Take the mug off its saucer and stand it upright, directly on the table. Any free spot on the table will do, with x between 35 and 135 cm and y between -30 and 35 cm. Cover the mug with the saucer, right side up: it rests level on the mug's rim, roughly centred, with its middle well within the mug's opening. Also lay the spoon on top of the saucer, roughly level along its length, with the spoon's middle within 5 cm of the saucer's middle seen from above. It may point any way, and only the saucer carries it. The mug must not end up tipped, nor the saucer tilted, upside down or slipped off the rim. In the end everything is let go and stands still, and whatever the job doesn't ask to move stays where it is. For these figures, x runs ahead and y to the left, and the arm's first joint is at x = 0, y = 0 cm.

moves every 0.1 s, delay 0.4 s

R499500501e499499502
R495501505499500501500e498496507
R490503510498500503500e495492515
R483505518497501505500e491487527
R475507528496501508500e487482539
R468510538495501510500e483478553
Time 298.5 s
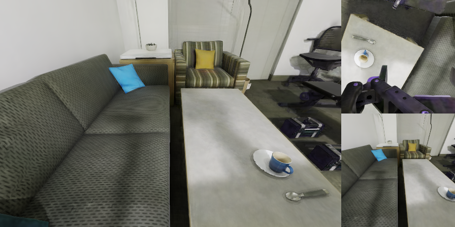C533 R580465275493600497408492461088e639383171

R464514546493502511500e479476566
R462521555492503512500e474477577
R462529562492504512500e469480586
R463538570492506512500e465486594
R466549576493507510500e462494600
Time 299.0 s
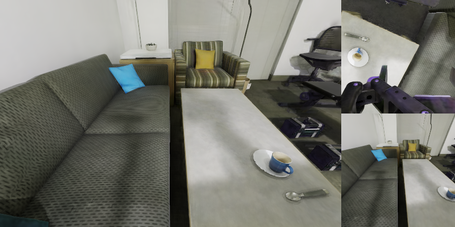C533 R575468280487599494408486464088e636380179

R470560580494509509500e460503605
R476571583494510507500e458514607
R483583584495512506500e456525608
R492595583497513503500e455536606
R502605580498513501500e455547602
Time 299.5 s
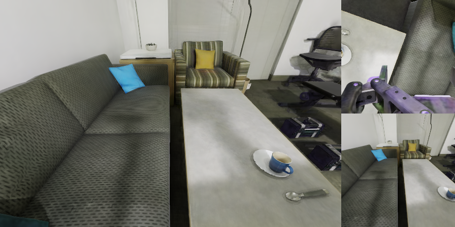C533 R564480300473596488408471473088e627375205

R512614575499513498500e457558596
R521619568500513495500e458567589
R516586550501509496500e470552562
R522587544502508495500e472557555
R529590540504508493500e474562550
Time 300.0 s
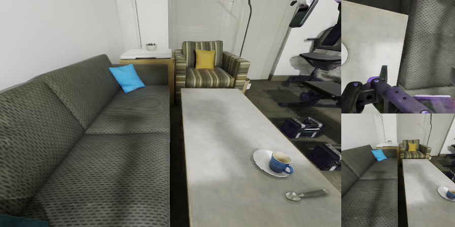C533 R562512326467594488406466491088e614383240

R541600537505509491500e473571549
R552610531504508488500e474579547
R557611524504507487500e476584542
R558604519505505487500e479583535
R555593514505504487500e482579527
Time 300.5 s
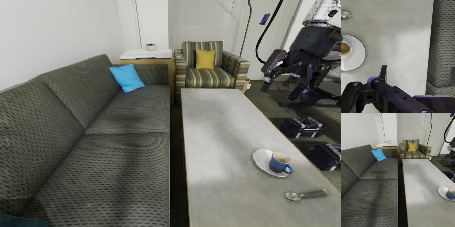C533 R573549340473596492404474505088e603403264

R551580510505503488500e486571519
R546566509505501489500e489562513
R539552508505500491500e491552508
R530539508505500493500e493541505
R520525509504500495500e495528502
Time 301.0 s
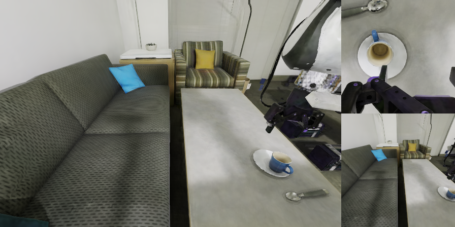C533 R595587342489599495402490514088e596429277

R510513511504499497500e496517501
R504504512503499498500
R501499511503499499500
R501498510
R501499508
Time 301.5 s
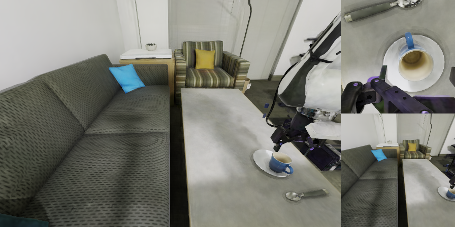C533 R608605340499600497401499516088e594445281

R502499507
R502500506
R502500504
R501501502
hold
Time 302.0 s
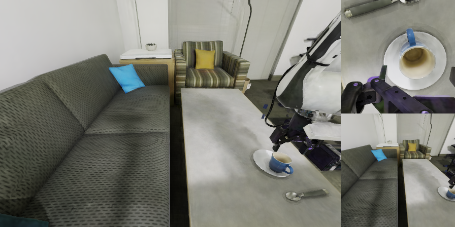C533 R608605342500600498401500515088e594447281

hold
hold
hold
hold
R498511499
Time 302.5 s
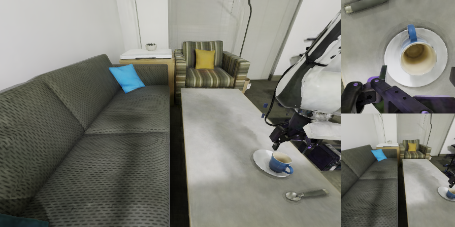C533 R609605343500600500401500515088e593448280

R496521498
R495523498
R495526498
R496525500
R496522501
R496519502
R496516503
R496513503
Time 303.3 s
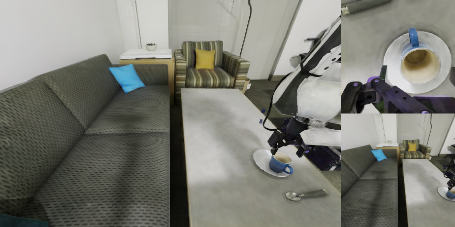C533 R609611342501600499401501514088e593452281

R496512503501502502500
R497512502501503502500
R497511502500503502500
R497509501500503502500
R497507502500503502500
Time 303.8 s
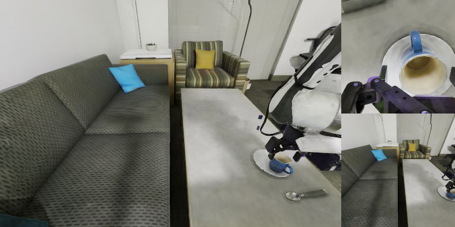C533 R608617342502600499401502513088e593458281

R497505502500503502500
R497503502500503502500
R497502501500503502460
R497501501500503502460
R497501500500503502460
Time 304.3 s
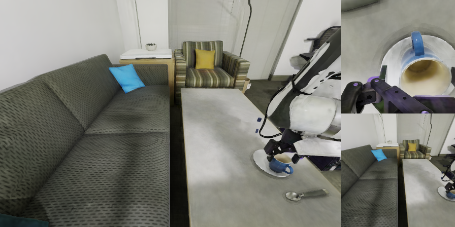C533 R608620342502600500401502513088e593461281

R498501500500503502460
R499500500500502501460
R499500499500501501460
R499500499499501500460
R499500499499500500460
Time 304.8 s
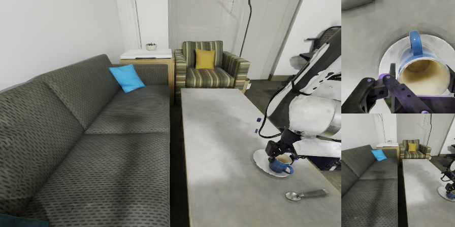C533 R608620343501600500401501514065e594462281

R498500498
R498500498
R499500498
R499500498
R499500498
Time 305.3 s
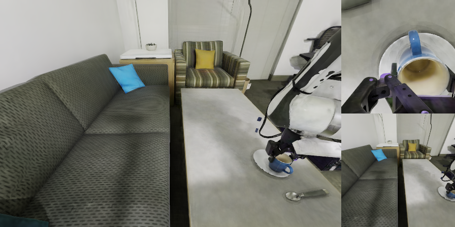C533 R608620343500600500401500515063e595462281

R499500498
R499500498
hold
hold
hold
hold
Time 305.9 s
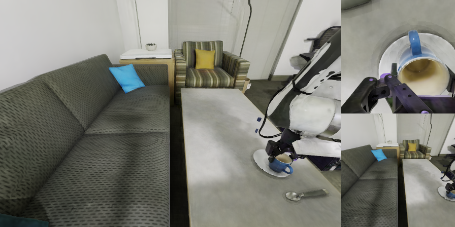C533 R608620343500600500401500515063e595462281

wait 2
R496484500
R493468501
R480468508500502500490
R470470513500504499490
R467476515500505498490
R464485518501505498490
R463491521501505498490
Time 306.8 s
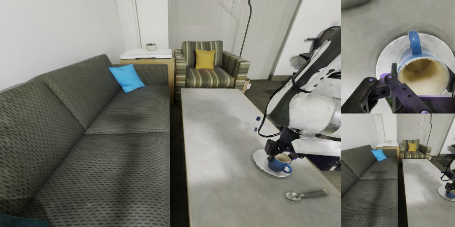C533 R606619344499600500401499515063e594461281

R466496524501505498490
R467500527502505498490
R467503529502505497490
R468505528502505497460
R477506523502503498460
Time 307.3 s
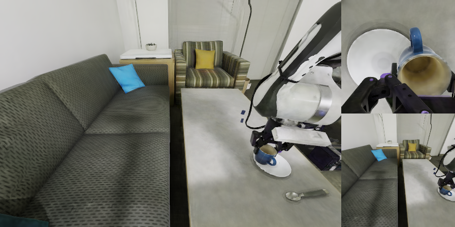C533 R590612348498600498402498521063e587458278

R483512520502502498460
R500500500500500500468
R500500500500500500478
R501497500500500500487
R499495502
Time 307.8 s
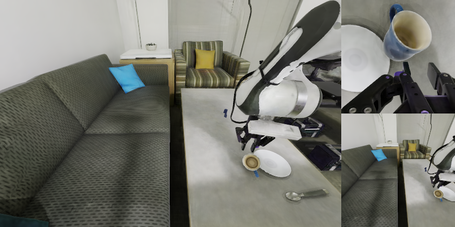C533 R577612354498600498404499528027e582463275

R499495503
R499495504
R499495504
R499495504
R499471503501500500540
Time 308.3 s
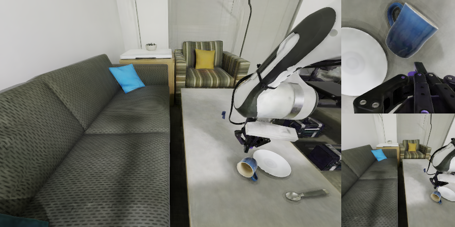C533 R577614353499600497404500528000e582465274

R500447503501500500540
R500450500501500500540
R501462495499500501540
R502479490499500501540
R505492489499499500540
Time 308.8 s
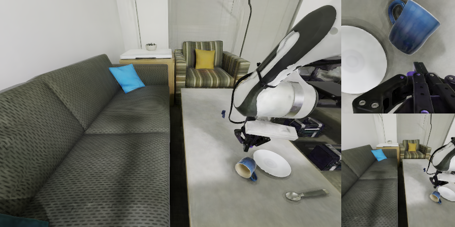C533 R577612354499600498404500528007e582463274

R506499490499498500540
R504500493500498500540
R502498496500499500532
R500496500501499501523
R500496502501499500514
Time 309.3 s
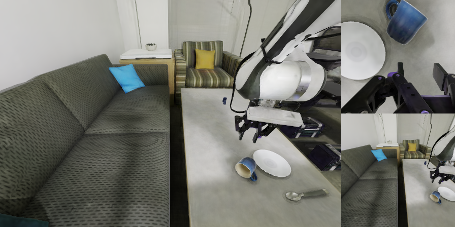C533 R576601355499600498404499529052e580454273

R500497503501500500505
R501499503
R501501502
R501502501
R501502501
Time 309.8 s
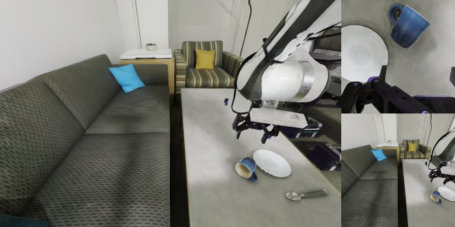C533 R576601353498600497404499528088e580453273

R500502501
R500502501
R500502501
R500502501
R500502501
R500502501
R500502501
R500502501
R500502501
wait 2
Re500501500
R499501500e500501500
R498502499499501499500e500501500
R498503496499503497500e499501499
R498504494498504496500e499502499
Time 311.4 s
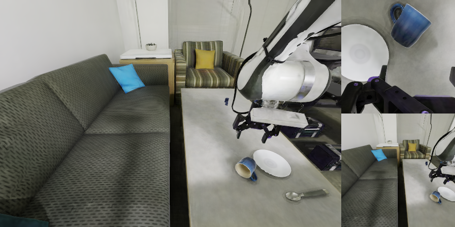C533 R577601353499600498404499528088e580453273

R498505491498504494500e498502499
R499505490497504493500e498501499
R499506488497505492500e498501499
R498506486497506491500e499501499
R498506485497507491500e499501499
R499506484498507490500e498501499
R500506483499507489500e498501498
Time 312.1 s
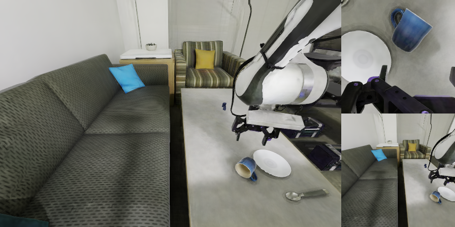C533 R576602351504600496406505533088e578453272

R500506482499508488500e498500498
R501506482500508488500e498500498
R501505482501509487500e497500498
R502504482502509487500e497499498
R503504482504509487500e497499497
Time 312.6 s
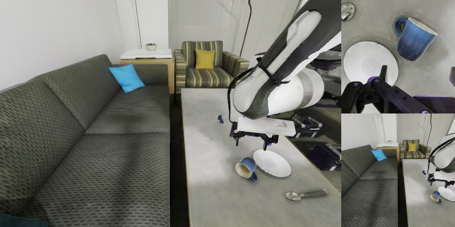C533 R575604347515599495410516541088e577454271

R503503482505509487500e497499497
R503502483506508487500e496498497
R503501484507508487500e496498497
R503500486509508488500e496498497
R503499487510508488500e497498497
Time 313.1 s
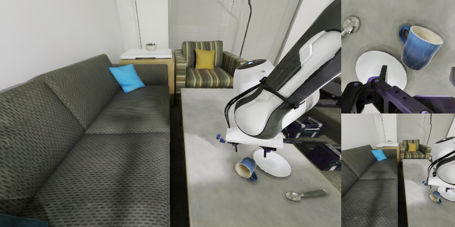C533 R574607342529596498418526551088e575456269

R503499488511507489500e497497497
R503498489511506490500e497497497
R502498491512506491500e497497497
R502497492513505492500e497497497
R501497493514505493500e497497497
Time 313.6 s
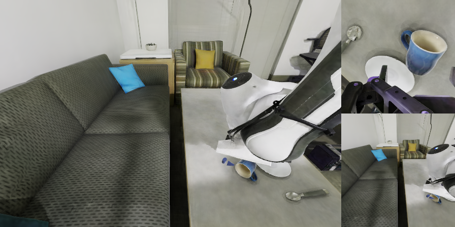C533 R573609338542591506427529562088e573457267

R500496494514504495500e497497497
R499496495513504496500e497497497
R498495497513503497500e497497497
R498495498513502497500e498497498
R498495498512502498500e498497498
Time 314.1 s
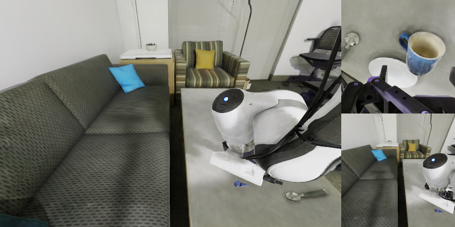C533 R571611336549585519433522571088e571458266

R498495498511502498500e498497499
R499495499510501499500e499497499
R499494499510501499500e499496499
R500494500509501499500e499496499
R500494500507500499500e500496500
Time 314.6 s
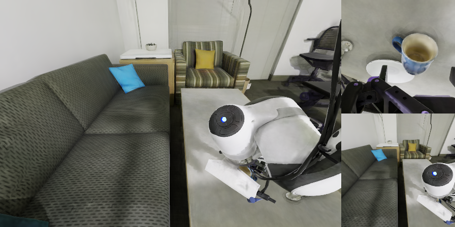C533 R568611334550581531436511576088e569458264

R501494500505500498500e500496500
R502494500504500498500e501496501
R504494501503500498500e501496501
R505494501502500497500
R505494501502500497500
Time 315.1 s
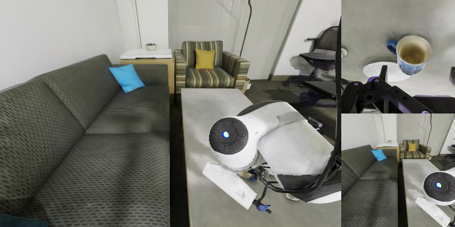C533 R566612334548579539436501577088e568459263

R505494501501500497500
R503494501
R502495500
R501495501
R500496501
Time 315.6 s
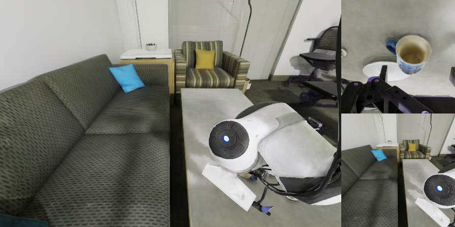C533 R566611334549578540436500577088e568459263

R500497500
hold
R501500499
R502500498
R501500498
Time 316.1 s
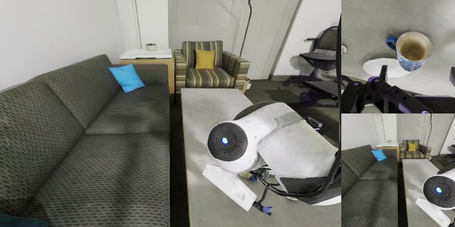C533 R566610334550576541436500577088e568458263

hold
hold
hold
hold
R507512507
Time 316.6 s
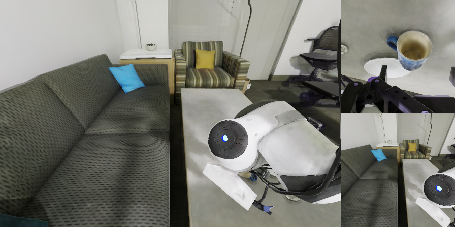C533 R567610334550577540437500578088e569458264

R513521511
R516527514500498500500
R515532517
R511532519
R506531518501497502500
R502528517501497502500e504534498
R499522514501497502500
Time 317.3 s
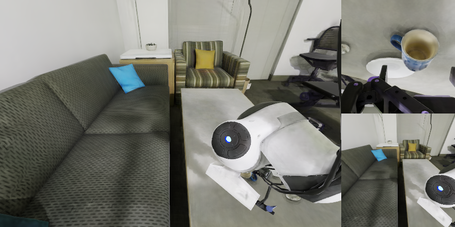C533 R570612335551576539438501578088e570459265

R498520513501497502500
R497519511500498502500
R497519511
R497519510
R498518509
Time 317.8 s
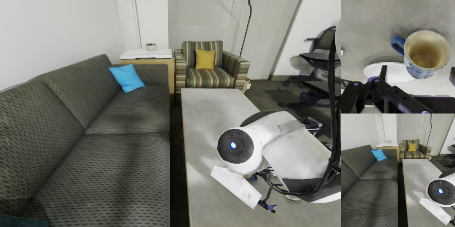C533 R575618338552576540437501578088e572466266

R499518509
R498517508
R497515507
R497514506
R496513506
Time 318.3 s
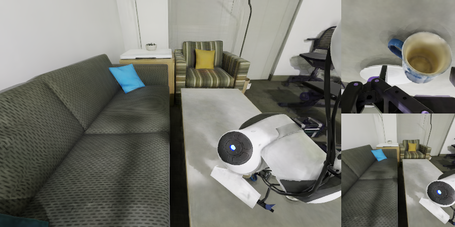C533 R576620340551575541437501578088e573469266

R496512506500498502460
R496512505500499502460
R497511504500499502460
R497508503500499501460
R497504502500499500460
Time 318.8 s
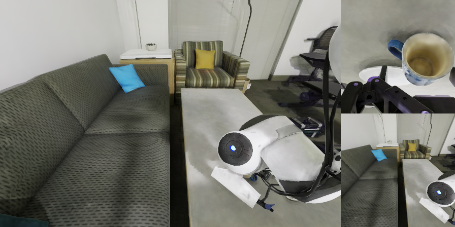C533 R576622341551576541437501578087e574471266

R497502500500499500460
R498502499500500500460
R499502498500500500460
R500502497
R500502497
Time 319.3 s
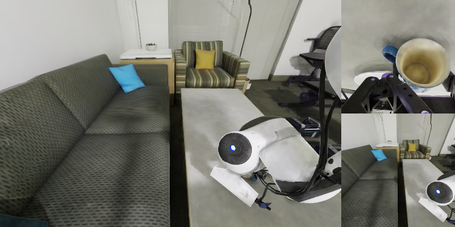C533 R576624342550577541436500577060e574473266

R500502497
R500502497
R500502497
R500502497
R500502497
R500502497
R500502497
R500502497
R500502497
R500502497
R500492497
R500482497
R500463497
R501444496
R503428495
R505420492
R506435489
R508454485
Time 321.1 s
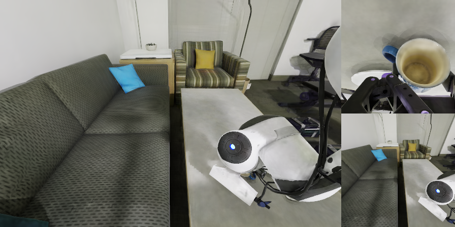C533 R575622343549577542435500576060e574471266

R509472484e495466494
R510483485
R509487488
R507487490
R505487492
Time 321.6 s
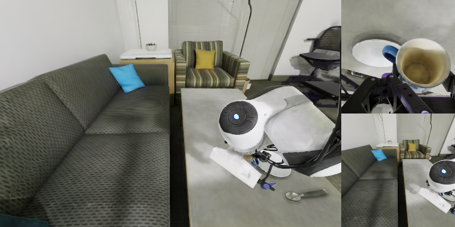C533 R573605345549577542436499577060e571456266

R505489494
R505494495
R505498497
R503502498
R501503500
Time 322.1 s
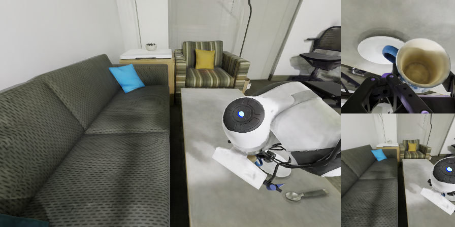C533 R574602343549577541436500577060e570452264

R499503502
R498503502
R498503502
R498503502
R498503502
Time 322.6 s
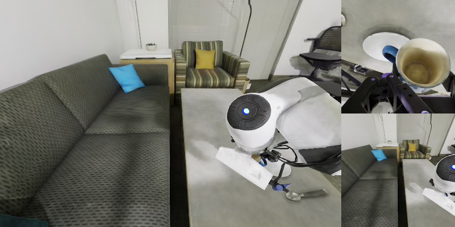C533 R576600341550577541436501577060e570450264

R498503502
R498503502
R498503502
R499503502
R500502501
hold
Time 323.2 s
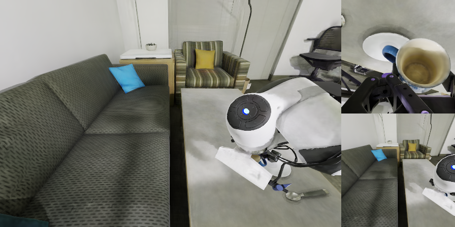C533 R576600341550577541436501577060e570450264

hold
hold
hold
hold
R501500500e500500500
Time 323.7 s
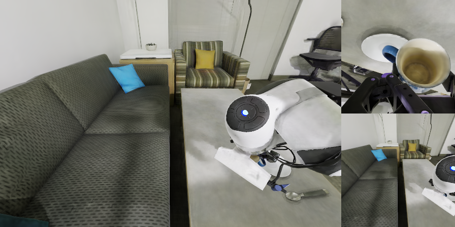C533 R575601342550577541436500577060e570450264

R503501500499501500490e501500501
R505502498498503500490e503500503
R508504496496505500490e505501505
R512506494494507501490e507501507
R514509491491508501490e509501509
R516510488488509501490e512502511
R516512485486510502490e514502513
R516513483484511503490e516502515
R516514481483512504490e518503516
R515515479482513506490e519503516
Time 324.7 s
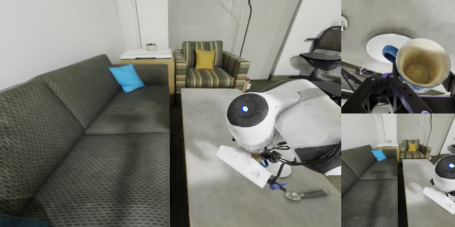C533 R579602341551578536441502581060e571451266

R514515477481514507490e520503516
R512515474480514509490e521503517
R508515473479514510490e522504517
R505515471478514513490e524504517
R500514471478514515490e525504517
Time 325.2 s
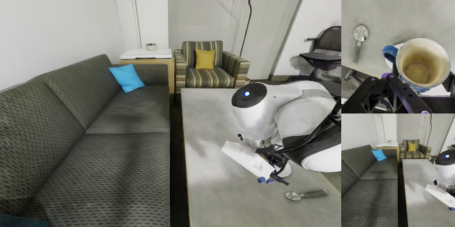C533 R585607336550585516453512588060e576452270

R496513471479514518490e526503517
R490511473480514521490e527503516
R485509475482514523490e527503516
R481507478483514526490e528503515
R476505481486513528490e528503514
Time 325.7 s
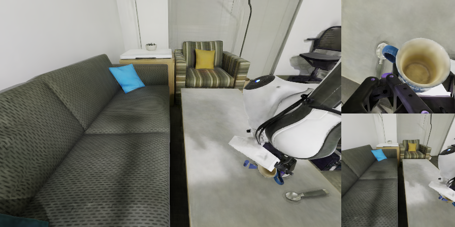C533 R590612329538592489467525591060e583453275

R472502485488513529490e529503514
R469500490491513530490e529503513
R467497496493513531490e529503512
R466494502496513532490e529503511
R466492507499513531490e529503510
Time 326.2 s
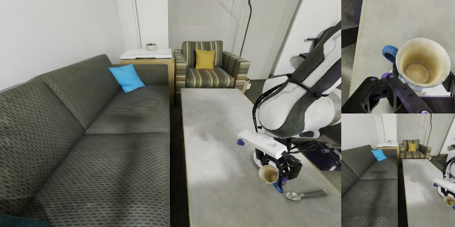C533 R587616323508595469477532592060e592454280

R466489512502513531490e529503509
R467487517504513530490e528503508
R468485521506513528490e527503507
R471484525508513526490e526503507
R473483527509513525490e525503506
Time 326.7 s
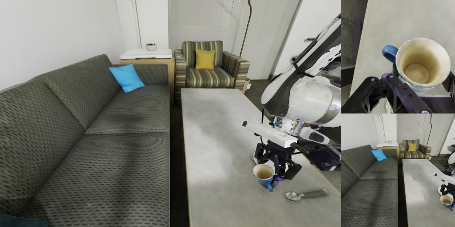C533 R580616324472591468484528594060e602455284

R476483527510513523490e523503505
R479483528510512521490e522503504
R482483527510511518490e520503504
R484484526510510516490e518503503
R485484524509509514490e516502502
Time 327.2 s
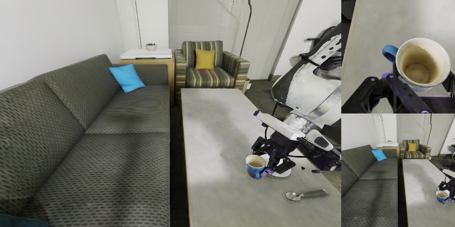C533 R574612332444581483494516598060e610456287

R487486521508508513490e513502502
R487487517507506511490e511502501
R488490512506504509490e509502501
R488491508504503508490e506502501
R488492505503502507490
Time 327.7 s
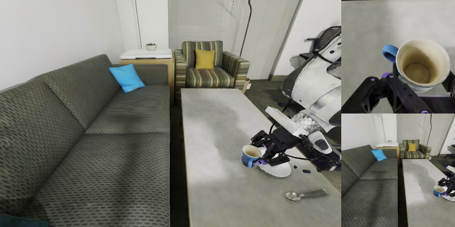C533 R572609341432573500506506600060e616456288

R488493504503501506490
R488493504503501506490
R488493504503501506490
R491495503502501505490
R495497502501501503490
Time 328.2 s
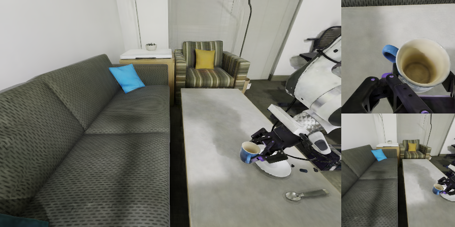C533 R572607344429571505509502600060e618457288

R498498501
hold
hold
hold
hold
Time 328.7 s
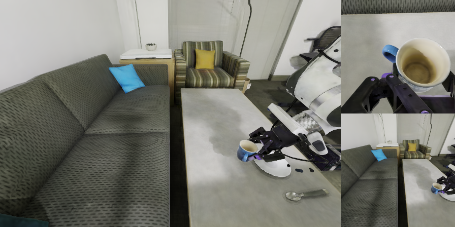C533 R569606345426567507510501599060e618457288

R500514499
R501525499
R501532499
R500534499
R500531501
R500525502
R499520503
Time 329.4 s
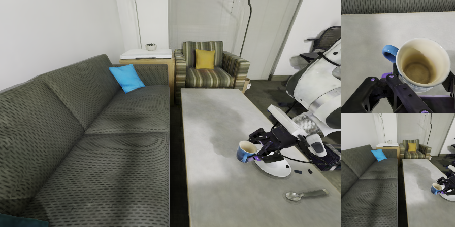C533 R569608345426567507511501599060e618459288

R499516503
R499514503
R499513502
R499512501
R499511500
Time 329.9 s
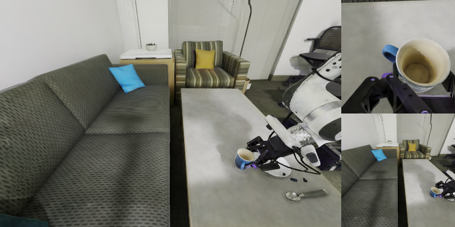C533 R569618344426566508511501599060e619469287

R499509499
R499508499
R499506498
R499505498
R499503498499497499490
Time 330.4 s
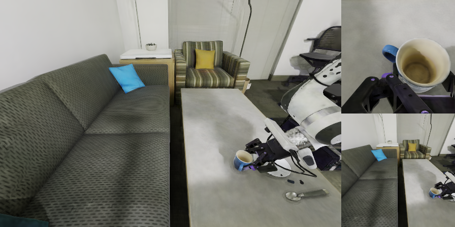C533 R569621345425566509512500599060e619473286

R499503498499497499490
R499503498499497499490
R500503497499498498490
R501503497498498498490
R501503497498498498490
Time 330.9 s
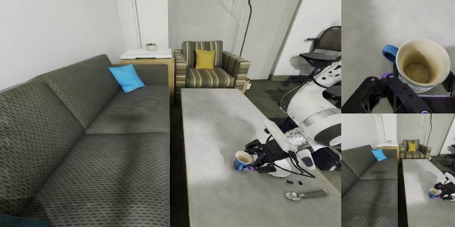C533 R569622345425566509512500599060e619475286

R501502498
hold
hold
R501501499
R501501499
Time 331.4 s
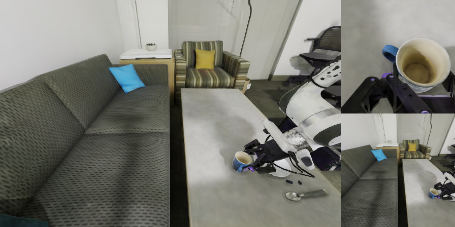C533 R569623345425566508510499600060e618475286

R501501499
hold
R501501499500500500528
R501501499500500500528
R501501499500500500528
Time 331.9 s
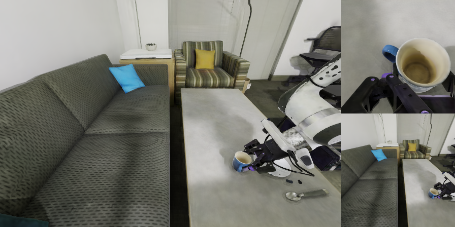C533 R569623345426567507510501600060e617475285

R500500500500500500522
R499498501501500500513
R499497502
R499497502
R499497502
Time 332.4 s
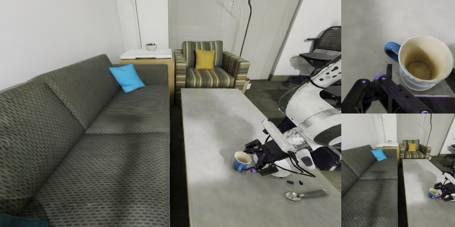C533 R569623344426567506510501600080e617475285

R499497502
R499498501
R499498500
R499498500
R499498500
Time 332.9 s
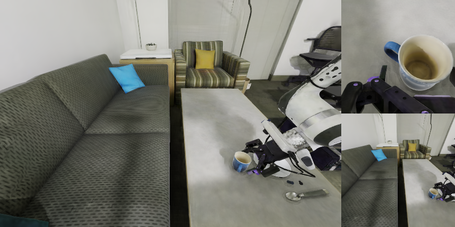C533 R570623344426567506510501600088e618475286

R514485499502499500500
R530473497503498500500
R540469496507495499460
R546468494511492498460
R542475492515488498460
R537482490517485498460
R532488489519483497461
R530492490520482497471
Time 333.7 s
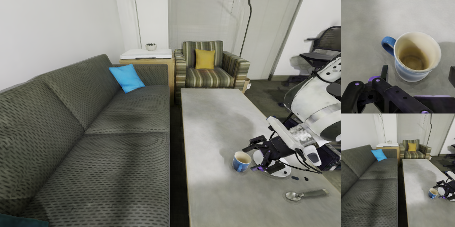C533 R576619346427568508507495600081e620471287

R529494491520482497480
R529494493521482497490
R530494494521482497500
R531493495522483497500
R531493496522483498500
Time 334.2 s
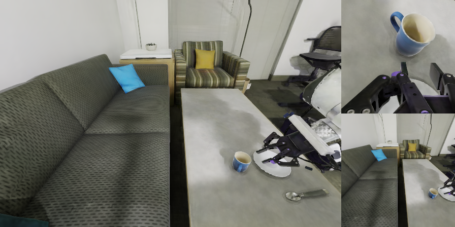C533 R589615345429569510487472595034e627463288

R531493496522483498500
R530494497522483498500
R529495497522483497500
R527497497522483497500
R526498497522483497500
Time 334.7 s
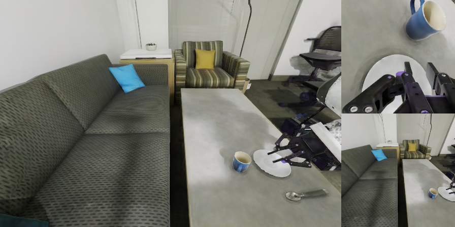C533 R599614345430570513465450579028e632462288

R528502497520484497500
R530506497518486498500
R529510497516488498500
R521510497511491499500
R517513498509492500500
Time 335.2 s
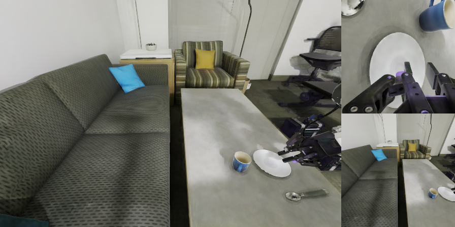C533 R610614345430570517447434553028e638462288

R514514500508493500500
R513515500508493500500
R512514500507494500500
R512514500507494500500
R512513501506494500500
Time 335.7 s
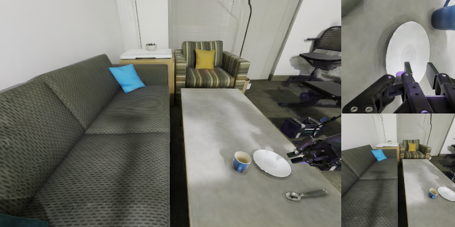C533 R618615344430569520439428535028e643463287

R512512501506495500500
R511512501506495500500
R509510500504496500500
R506509500503497500500
R505507500
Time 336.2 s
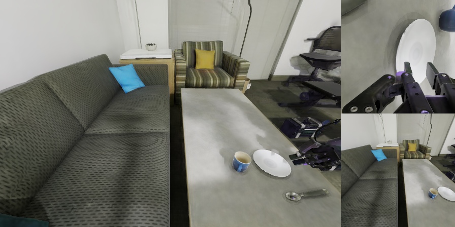C533 R621618344430568520437427526028e644466286

R504506499
R504506499
R504506499
R503505499
R503504500
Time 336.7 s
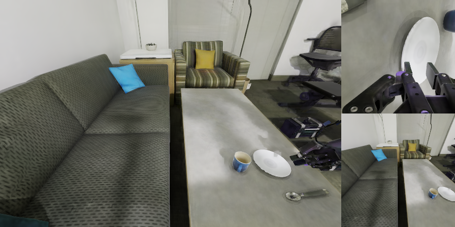C533 R623619344430568521435427521028e645468286

R502502500
hold
hold
hold
hold
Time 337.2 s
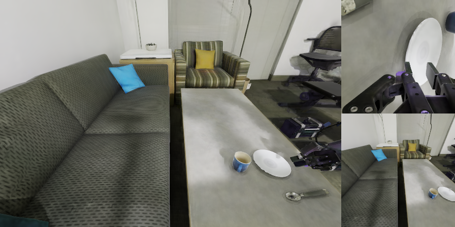C533 R624621344429568521435426520028e646470285

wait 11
R499502501
R499504502
R500507503
R500508504
R501511504
R501514504
R501515503
R501516503
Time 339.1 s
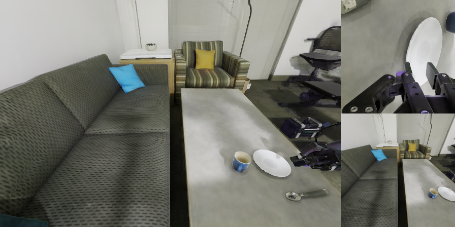C533 R623621344429567521435426519028e646470285

R501517503
R501515504
R501515504
R501515504
R501514504
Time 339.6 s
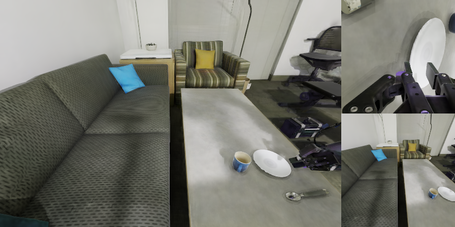C533 R623623344429567521435426519028e645473285

R501515504
R501516504
R502514504
R500500500500500500500
R500500500
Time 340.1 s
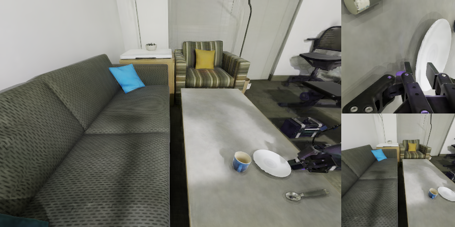C533 R623626344429567521435426518028e645476284

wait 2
R496501501
R491502502
R487502503
R485502505
R487502505
R491503506
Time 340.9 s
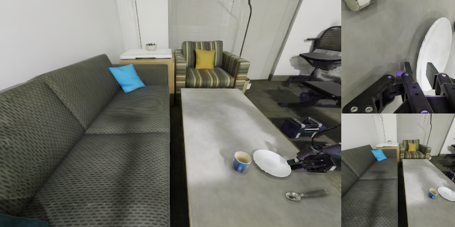C533 R623626344429567521435426518028e645477284

R495503506
R497503506500503499500
R499502506500503499500
R500502506500503498500
R501502506500503498472
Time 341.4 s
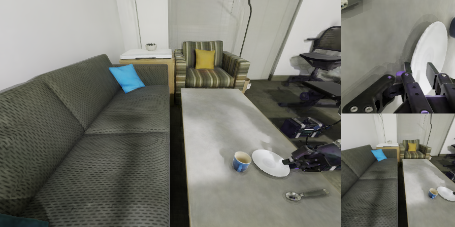C533 R618626345427566519436425516028e643477284

R501503506500503498472
R501503506500503498475
R501503506500503498484
R501502506500503499494
R502502504499503499495
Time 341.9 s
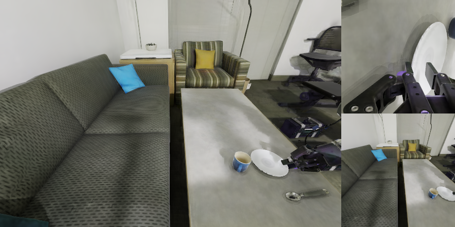C533 R617626345427566519436425516021e643477284

R503503503499503499495
R503503502
R503503501
R503503501
R503503500
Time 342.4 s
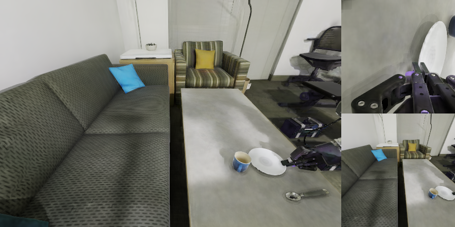C533 R616626346428566520436425516006e643477284

R502482500502500507495
R501462500505500515495
R500438500507500523495
R499417499509499530495
R498428496509498524500
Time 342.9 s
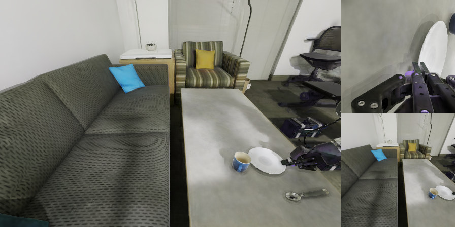C533 R617626346428567521436425518006e643476284

R496446493507497517500
R491464490505496510500
R485474488504494507496
R484478488503494506496
R487479489503494506496
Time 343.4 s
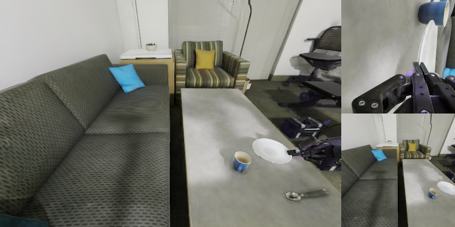C533 R620612349418550527453413516004e651472283

R492481491503495505496
R496486495502497504496
R500491497
R502497498
R502500499
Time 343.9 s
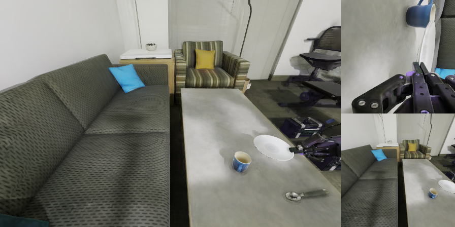C533 R617607347415545526457411513004e653469283

R501502500
R500503501
R499503502
R499503502
R499503502
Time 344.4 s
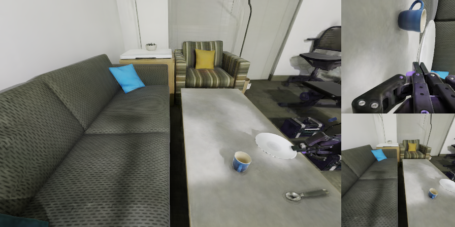C533 R617604346413542525459409511004e655467283

R499503502
R499503502
R499503502
R499503502
R499503502
R500503501
R500502501
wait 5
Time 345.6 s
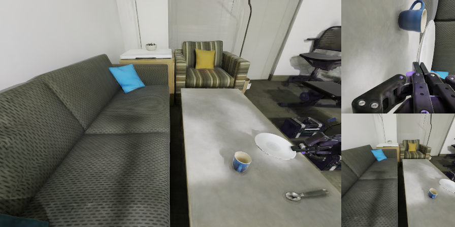C533 R617604346413542525459409511004e654468283

R488500497
R475500495499501501496
R462501492
R454502490499502501496
R462503491
R463503490
R464503490501503499496
R470502491501503498496
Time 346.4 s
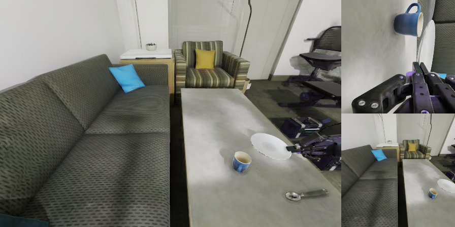C533 R610604346412540524461408511004e653468283

R471503491501503498496
R474503492501502497496
R477503493502502497496
R484503494502502497496
R487504494501502497496
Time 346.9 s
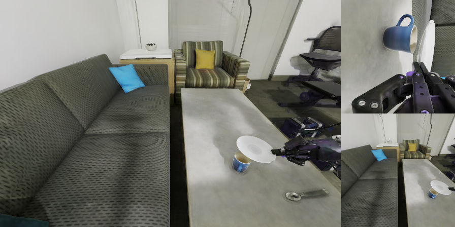C533 R594605343411539524463408512004e648468285

R490505495501502497496
R491505495501502498496
R494506496501502498496
R497508497501502497496
R500509498502502497496
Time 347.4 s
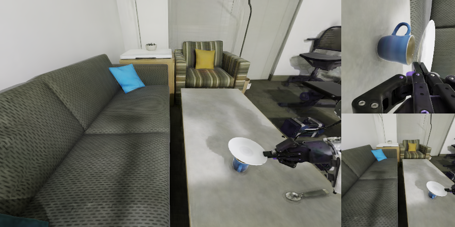C533 R586606341411539524463408512004e645468286

R501510500502502497496
R501510501502502497496
R501510502502502497496e492505501
R501510502502502497496e492504501
R501509501502502497496
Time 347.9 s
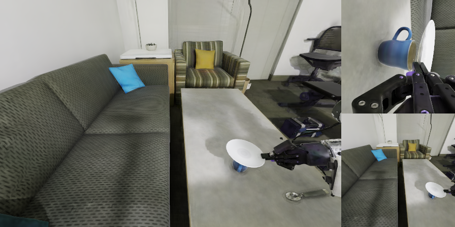C533 R584607340411539524463408513004e644469286

R501507501502501498496
R502506501
R503505501
R503504500
R502503500
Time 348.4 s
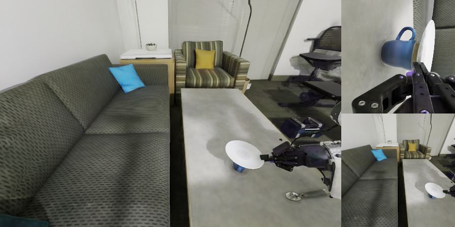C533 R584609340411539525463408513004e643471286

R501502500
hold
hold
hold
hold
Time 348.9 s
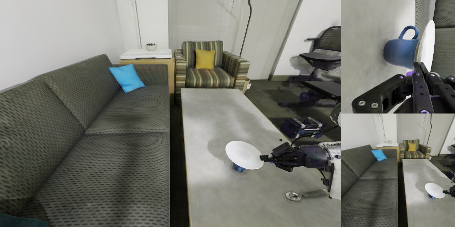C533 R585610340412540526462408512004e643471285

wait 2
R501500499
R501501499
R501501499499500500528
R501501499499500500528
R501501499499500500527
R501501499499500500518
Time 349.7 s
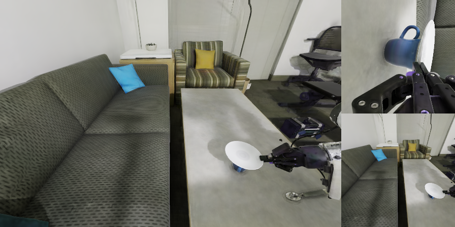C533 R584611340412540526462408511004e642471286

R500501499499500500509
hold
hold
hold
hold
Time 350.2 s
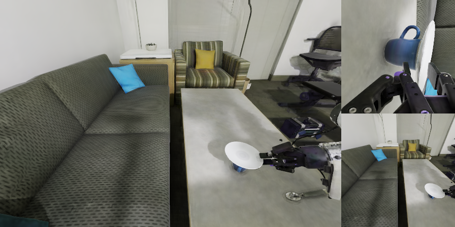C533 R585611340412540526462408511032e642471286

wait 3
R514496495501498498500
R528491491502495497500
R527490491502495497500
R528486488505491496524
R526485486507487494524
R522486484510482491521
R518488485512478489512
R513490484512476488500
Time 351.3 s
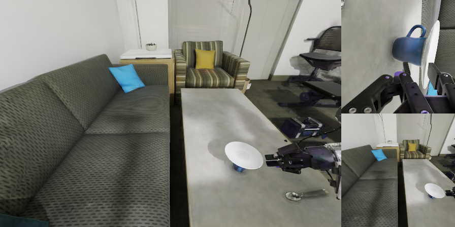C533 R591612339413543525459410511034e643470286

R510492484512475487500
R510495483513474486500
R511497483513474486500
R513498484513474485500
R515499484513475485500
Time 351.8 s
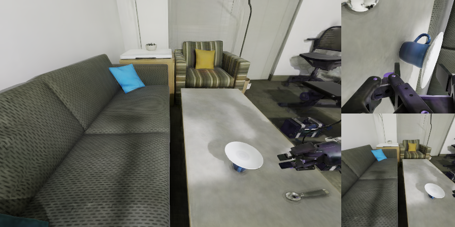C533 R599610335414550512449415492056e642465286

R516499485514475485500
R516498485514474485500
R516498485514474485500
R516497485514474485500
R516497485514474485500
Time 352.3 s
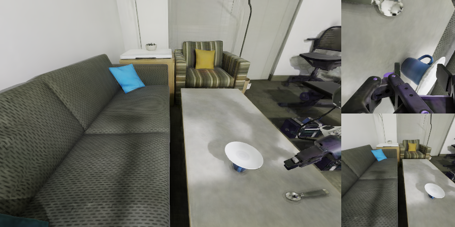C533 R602610331422563496442426466056e635461288

R517496484513474485500
R517496484513474485500
R517496485513474485500
R516496486513474485500
R516495486513474486500
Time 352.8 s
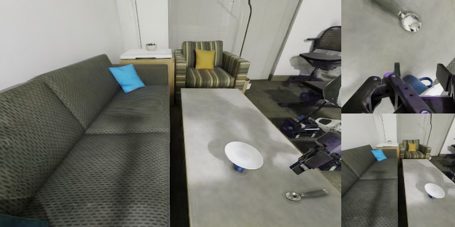C533 R607612327437576486445443439056e627455288

R515495487513473486500
R515495487513473486500
R515495488513473486500
R514494489512473486500
R513494490512473486500
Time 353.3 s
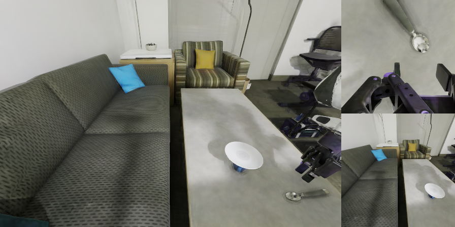C533 R612613323456588483456462418056e618451288

R511494492512473486500
R513499490512474487500
R512502489511476488500
R510502490509481491500
R508505494507484493500
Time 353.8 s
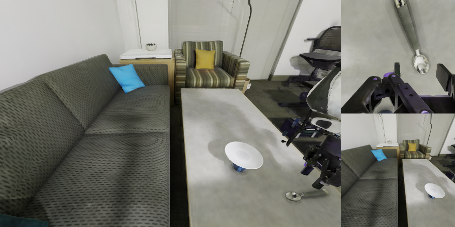C533 R617615320477596486477481405056e610448286

R505508498506487495500
R503510501506489496500e512511504
R501511502505490496500e515512505
R500512503505491497500
R501512505505491497500
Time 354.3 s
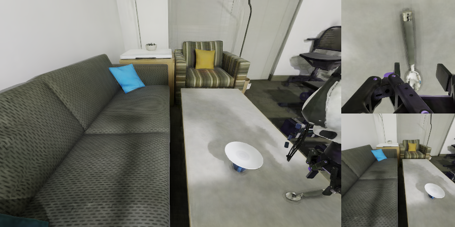C533 R620616316493600493499493400056e607448285

R501512506505491498500
R500509507504493499500
R499507508503494499500
R499504509503495500500
R498503509503496500500e511504503
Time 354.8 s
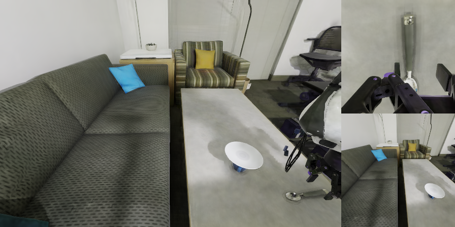C533 R621619314499600496507496400056e608451286

R498502508503496500500
R498502507502496500500
R499502506502498501500
R500502504
R500501502
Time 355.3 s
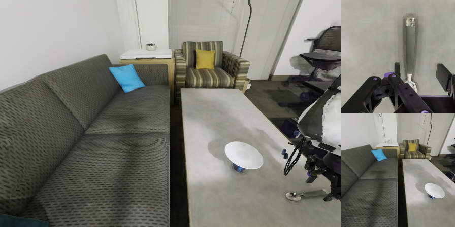C533 R621621315501600498510498401056e610453286

hold
hold
hold
hold
hold
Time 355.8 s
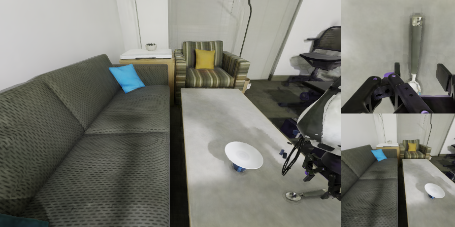C533 R621621316500600500512500401056e613454287

hold
hold
hold
R502506499500498499500
R502512499500497499500
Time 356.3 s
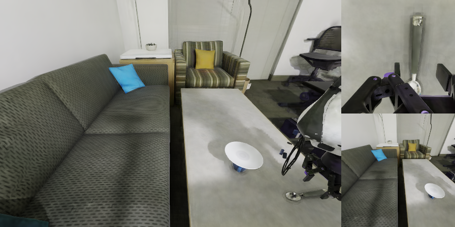C533 R621621316500600500512500401056e613454287

R503516499500496499500
R502513500500497499500
R502513501
R502511502e506511501
R501511503e507510501
R501510503
R501509502
R500509502500503501500
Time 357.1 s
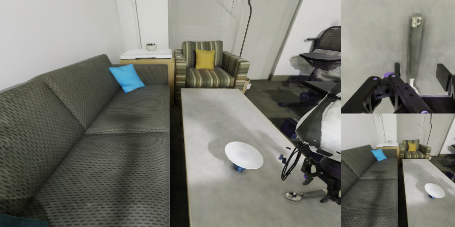C533 R621625315500600499516499401056e613458287

R500507502500503501500
R500506502500503501500
R499504502500504501500
R499503502500504501500
R499502502500504501500
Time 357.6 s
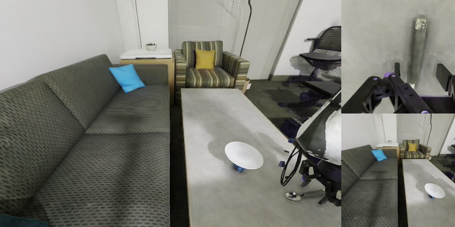C533 R622628316501600499519499402056e614461287

R499502501500503501500
hold
hold
hold
hold
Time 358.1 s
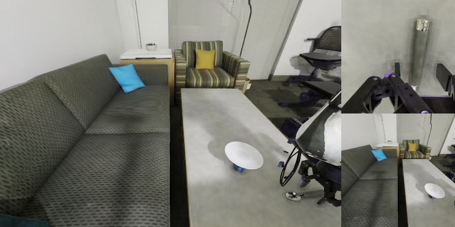C533 R622629316501600500518500402056e615462287

hold
hold
hold
R500499500500500500460
R500499500500500500460
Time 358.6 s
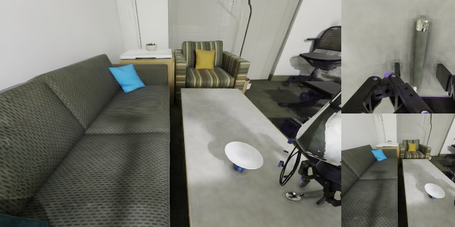C533 R622630316500600500516500401056e616462287

R500499500500500500460
R500499500500500500460
R500499500500500500466
R500499500500500500475
R500499500500500500485
R500499500500500500488
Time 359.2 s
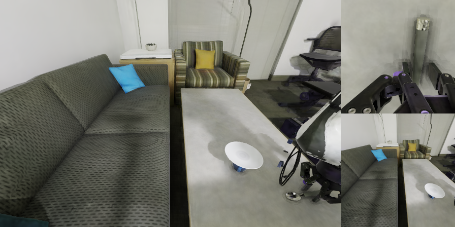C533 R622630316500600500516500401030e616462287

R500499500500500500488
R500499500500500500488
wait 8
R495477503
R490455506
R484435509
R480421508
R469424510
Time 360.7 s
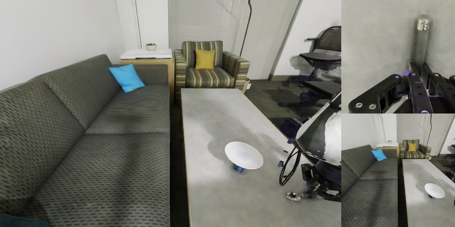C533 R622629316500600500516500401013e615461287

R460431511497501499490
R456452513496501499490
R455471513497501499490
R458487514497501499490
R474496510497501499490
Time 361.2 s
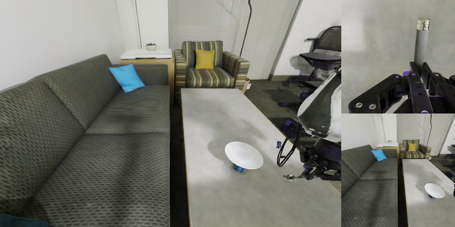C533 R615611324500600503517503401013e609446285

R476501515
R474503521
R467505526
R473506521
R470508521
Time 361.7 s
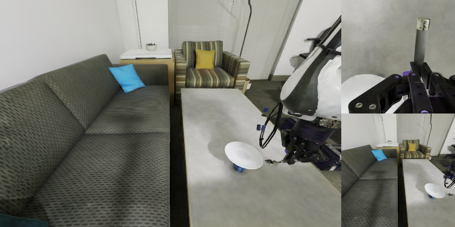C533 R598600330500600501516501401013e592437278

R468509522
R467508524
R471507522
R476511519
R481515515
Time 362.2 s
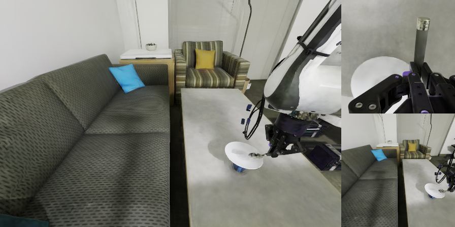C533 R588599337499600500516500401013e586440275

R484517513
R487517512
R488515510
R491511508
R494510506
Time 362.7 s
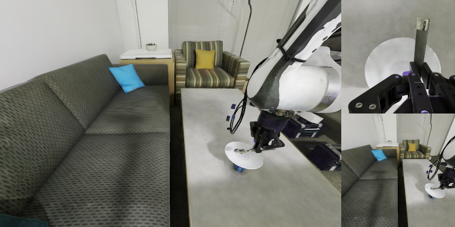C533 R578601343499600500515500401013e582445274

R496511504
R497510503
R497510502
R497510502
R497509502
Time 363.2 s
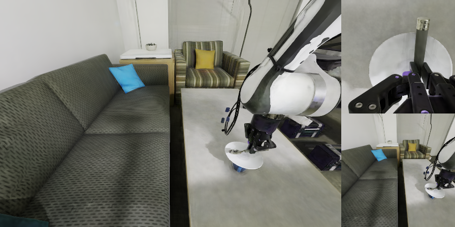C533 R576605345499600501515501401013e581450274

R497508502
R497506502
R497504502
R497503502
R497503502
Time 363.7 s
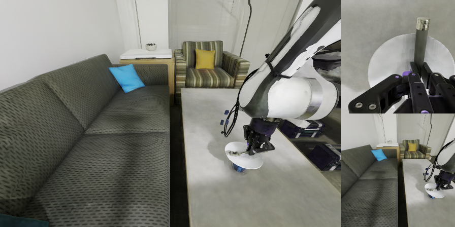C533 R576607345500600500515501401013e581453274

R498503502
R498502501
R499502500
hold
hold
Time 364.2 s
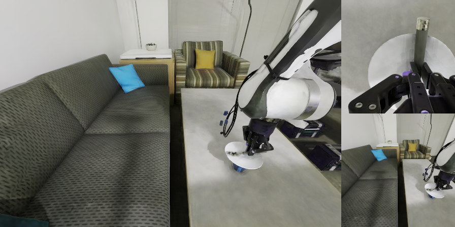C533 R575608346500600500516500401013e581454274

hold
hold
hold
hold
hold
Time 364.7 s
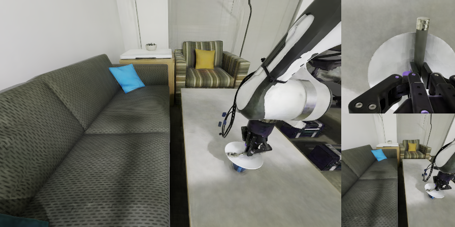C533 R575609346501600499516499401013e580455273

R500499499500500500524
R500499499500500500524
R500499499500500500524
R500499499500500500515
R500499499500500500506
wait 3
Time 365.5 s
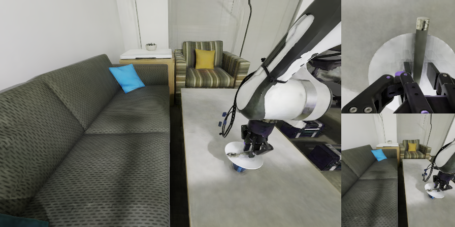C533 R575609346501600499516499401034e580455273

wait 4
R500479499
R500459499
R500436499500500500528
R500420497499500501528
R501436493499500501526
R502458489498500501517
R504481488498500500508
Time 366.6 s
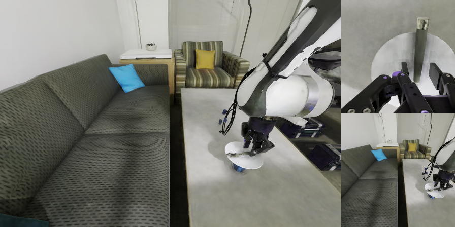C533 R575605347501600500516500401038e580452273

R505496489
R505501493
R503501496
hold
R500498502
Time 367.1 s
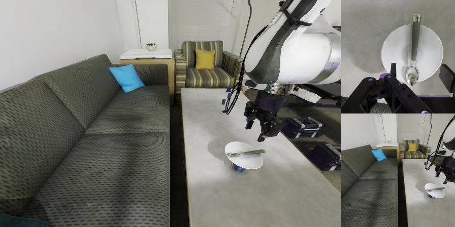C533 R574586347500600500515500401065e580436270

R500498502
R500499502
hold
hold
hold
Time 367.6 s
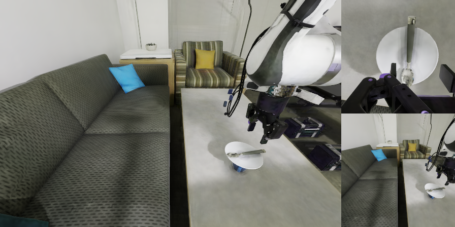C533 R575587346501600499515499401065e579435270

hold
hold
hold
hold
hold
hold
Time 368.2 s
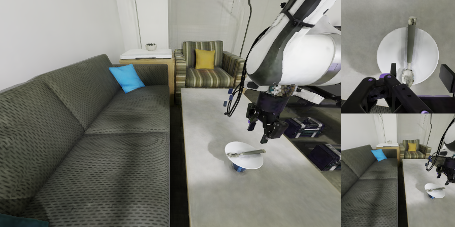C533 R575587346501600499516499401065e579435269

hold
hold
hold
hold
hold
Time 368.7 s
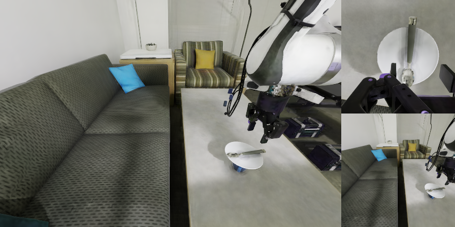C533 R575587346501600499516499401065e579435269

done
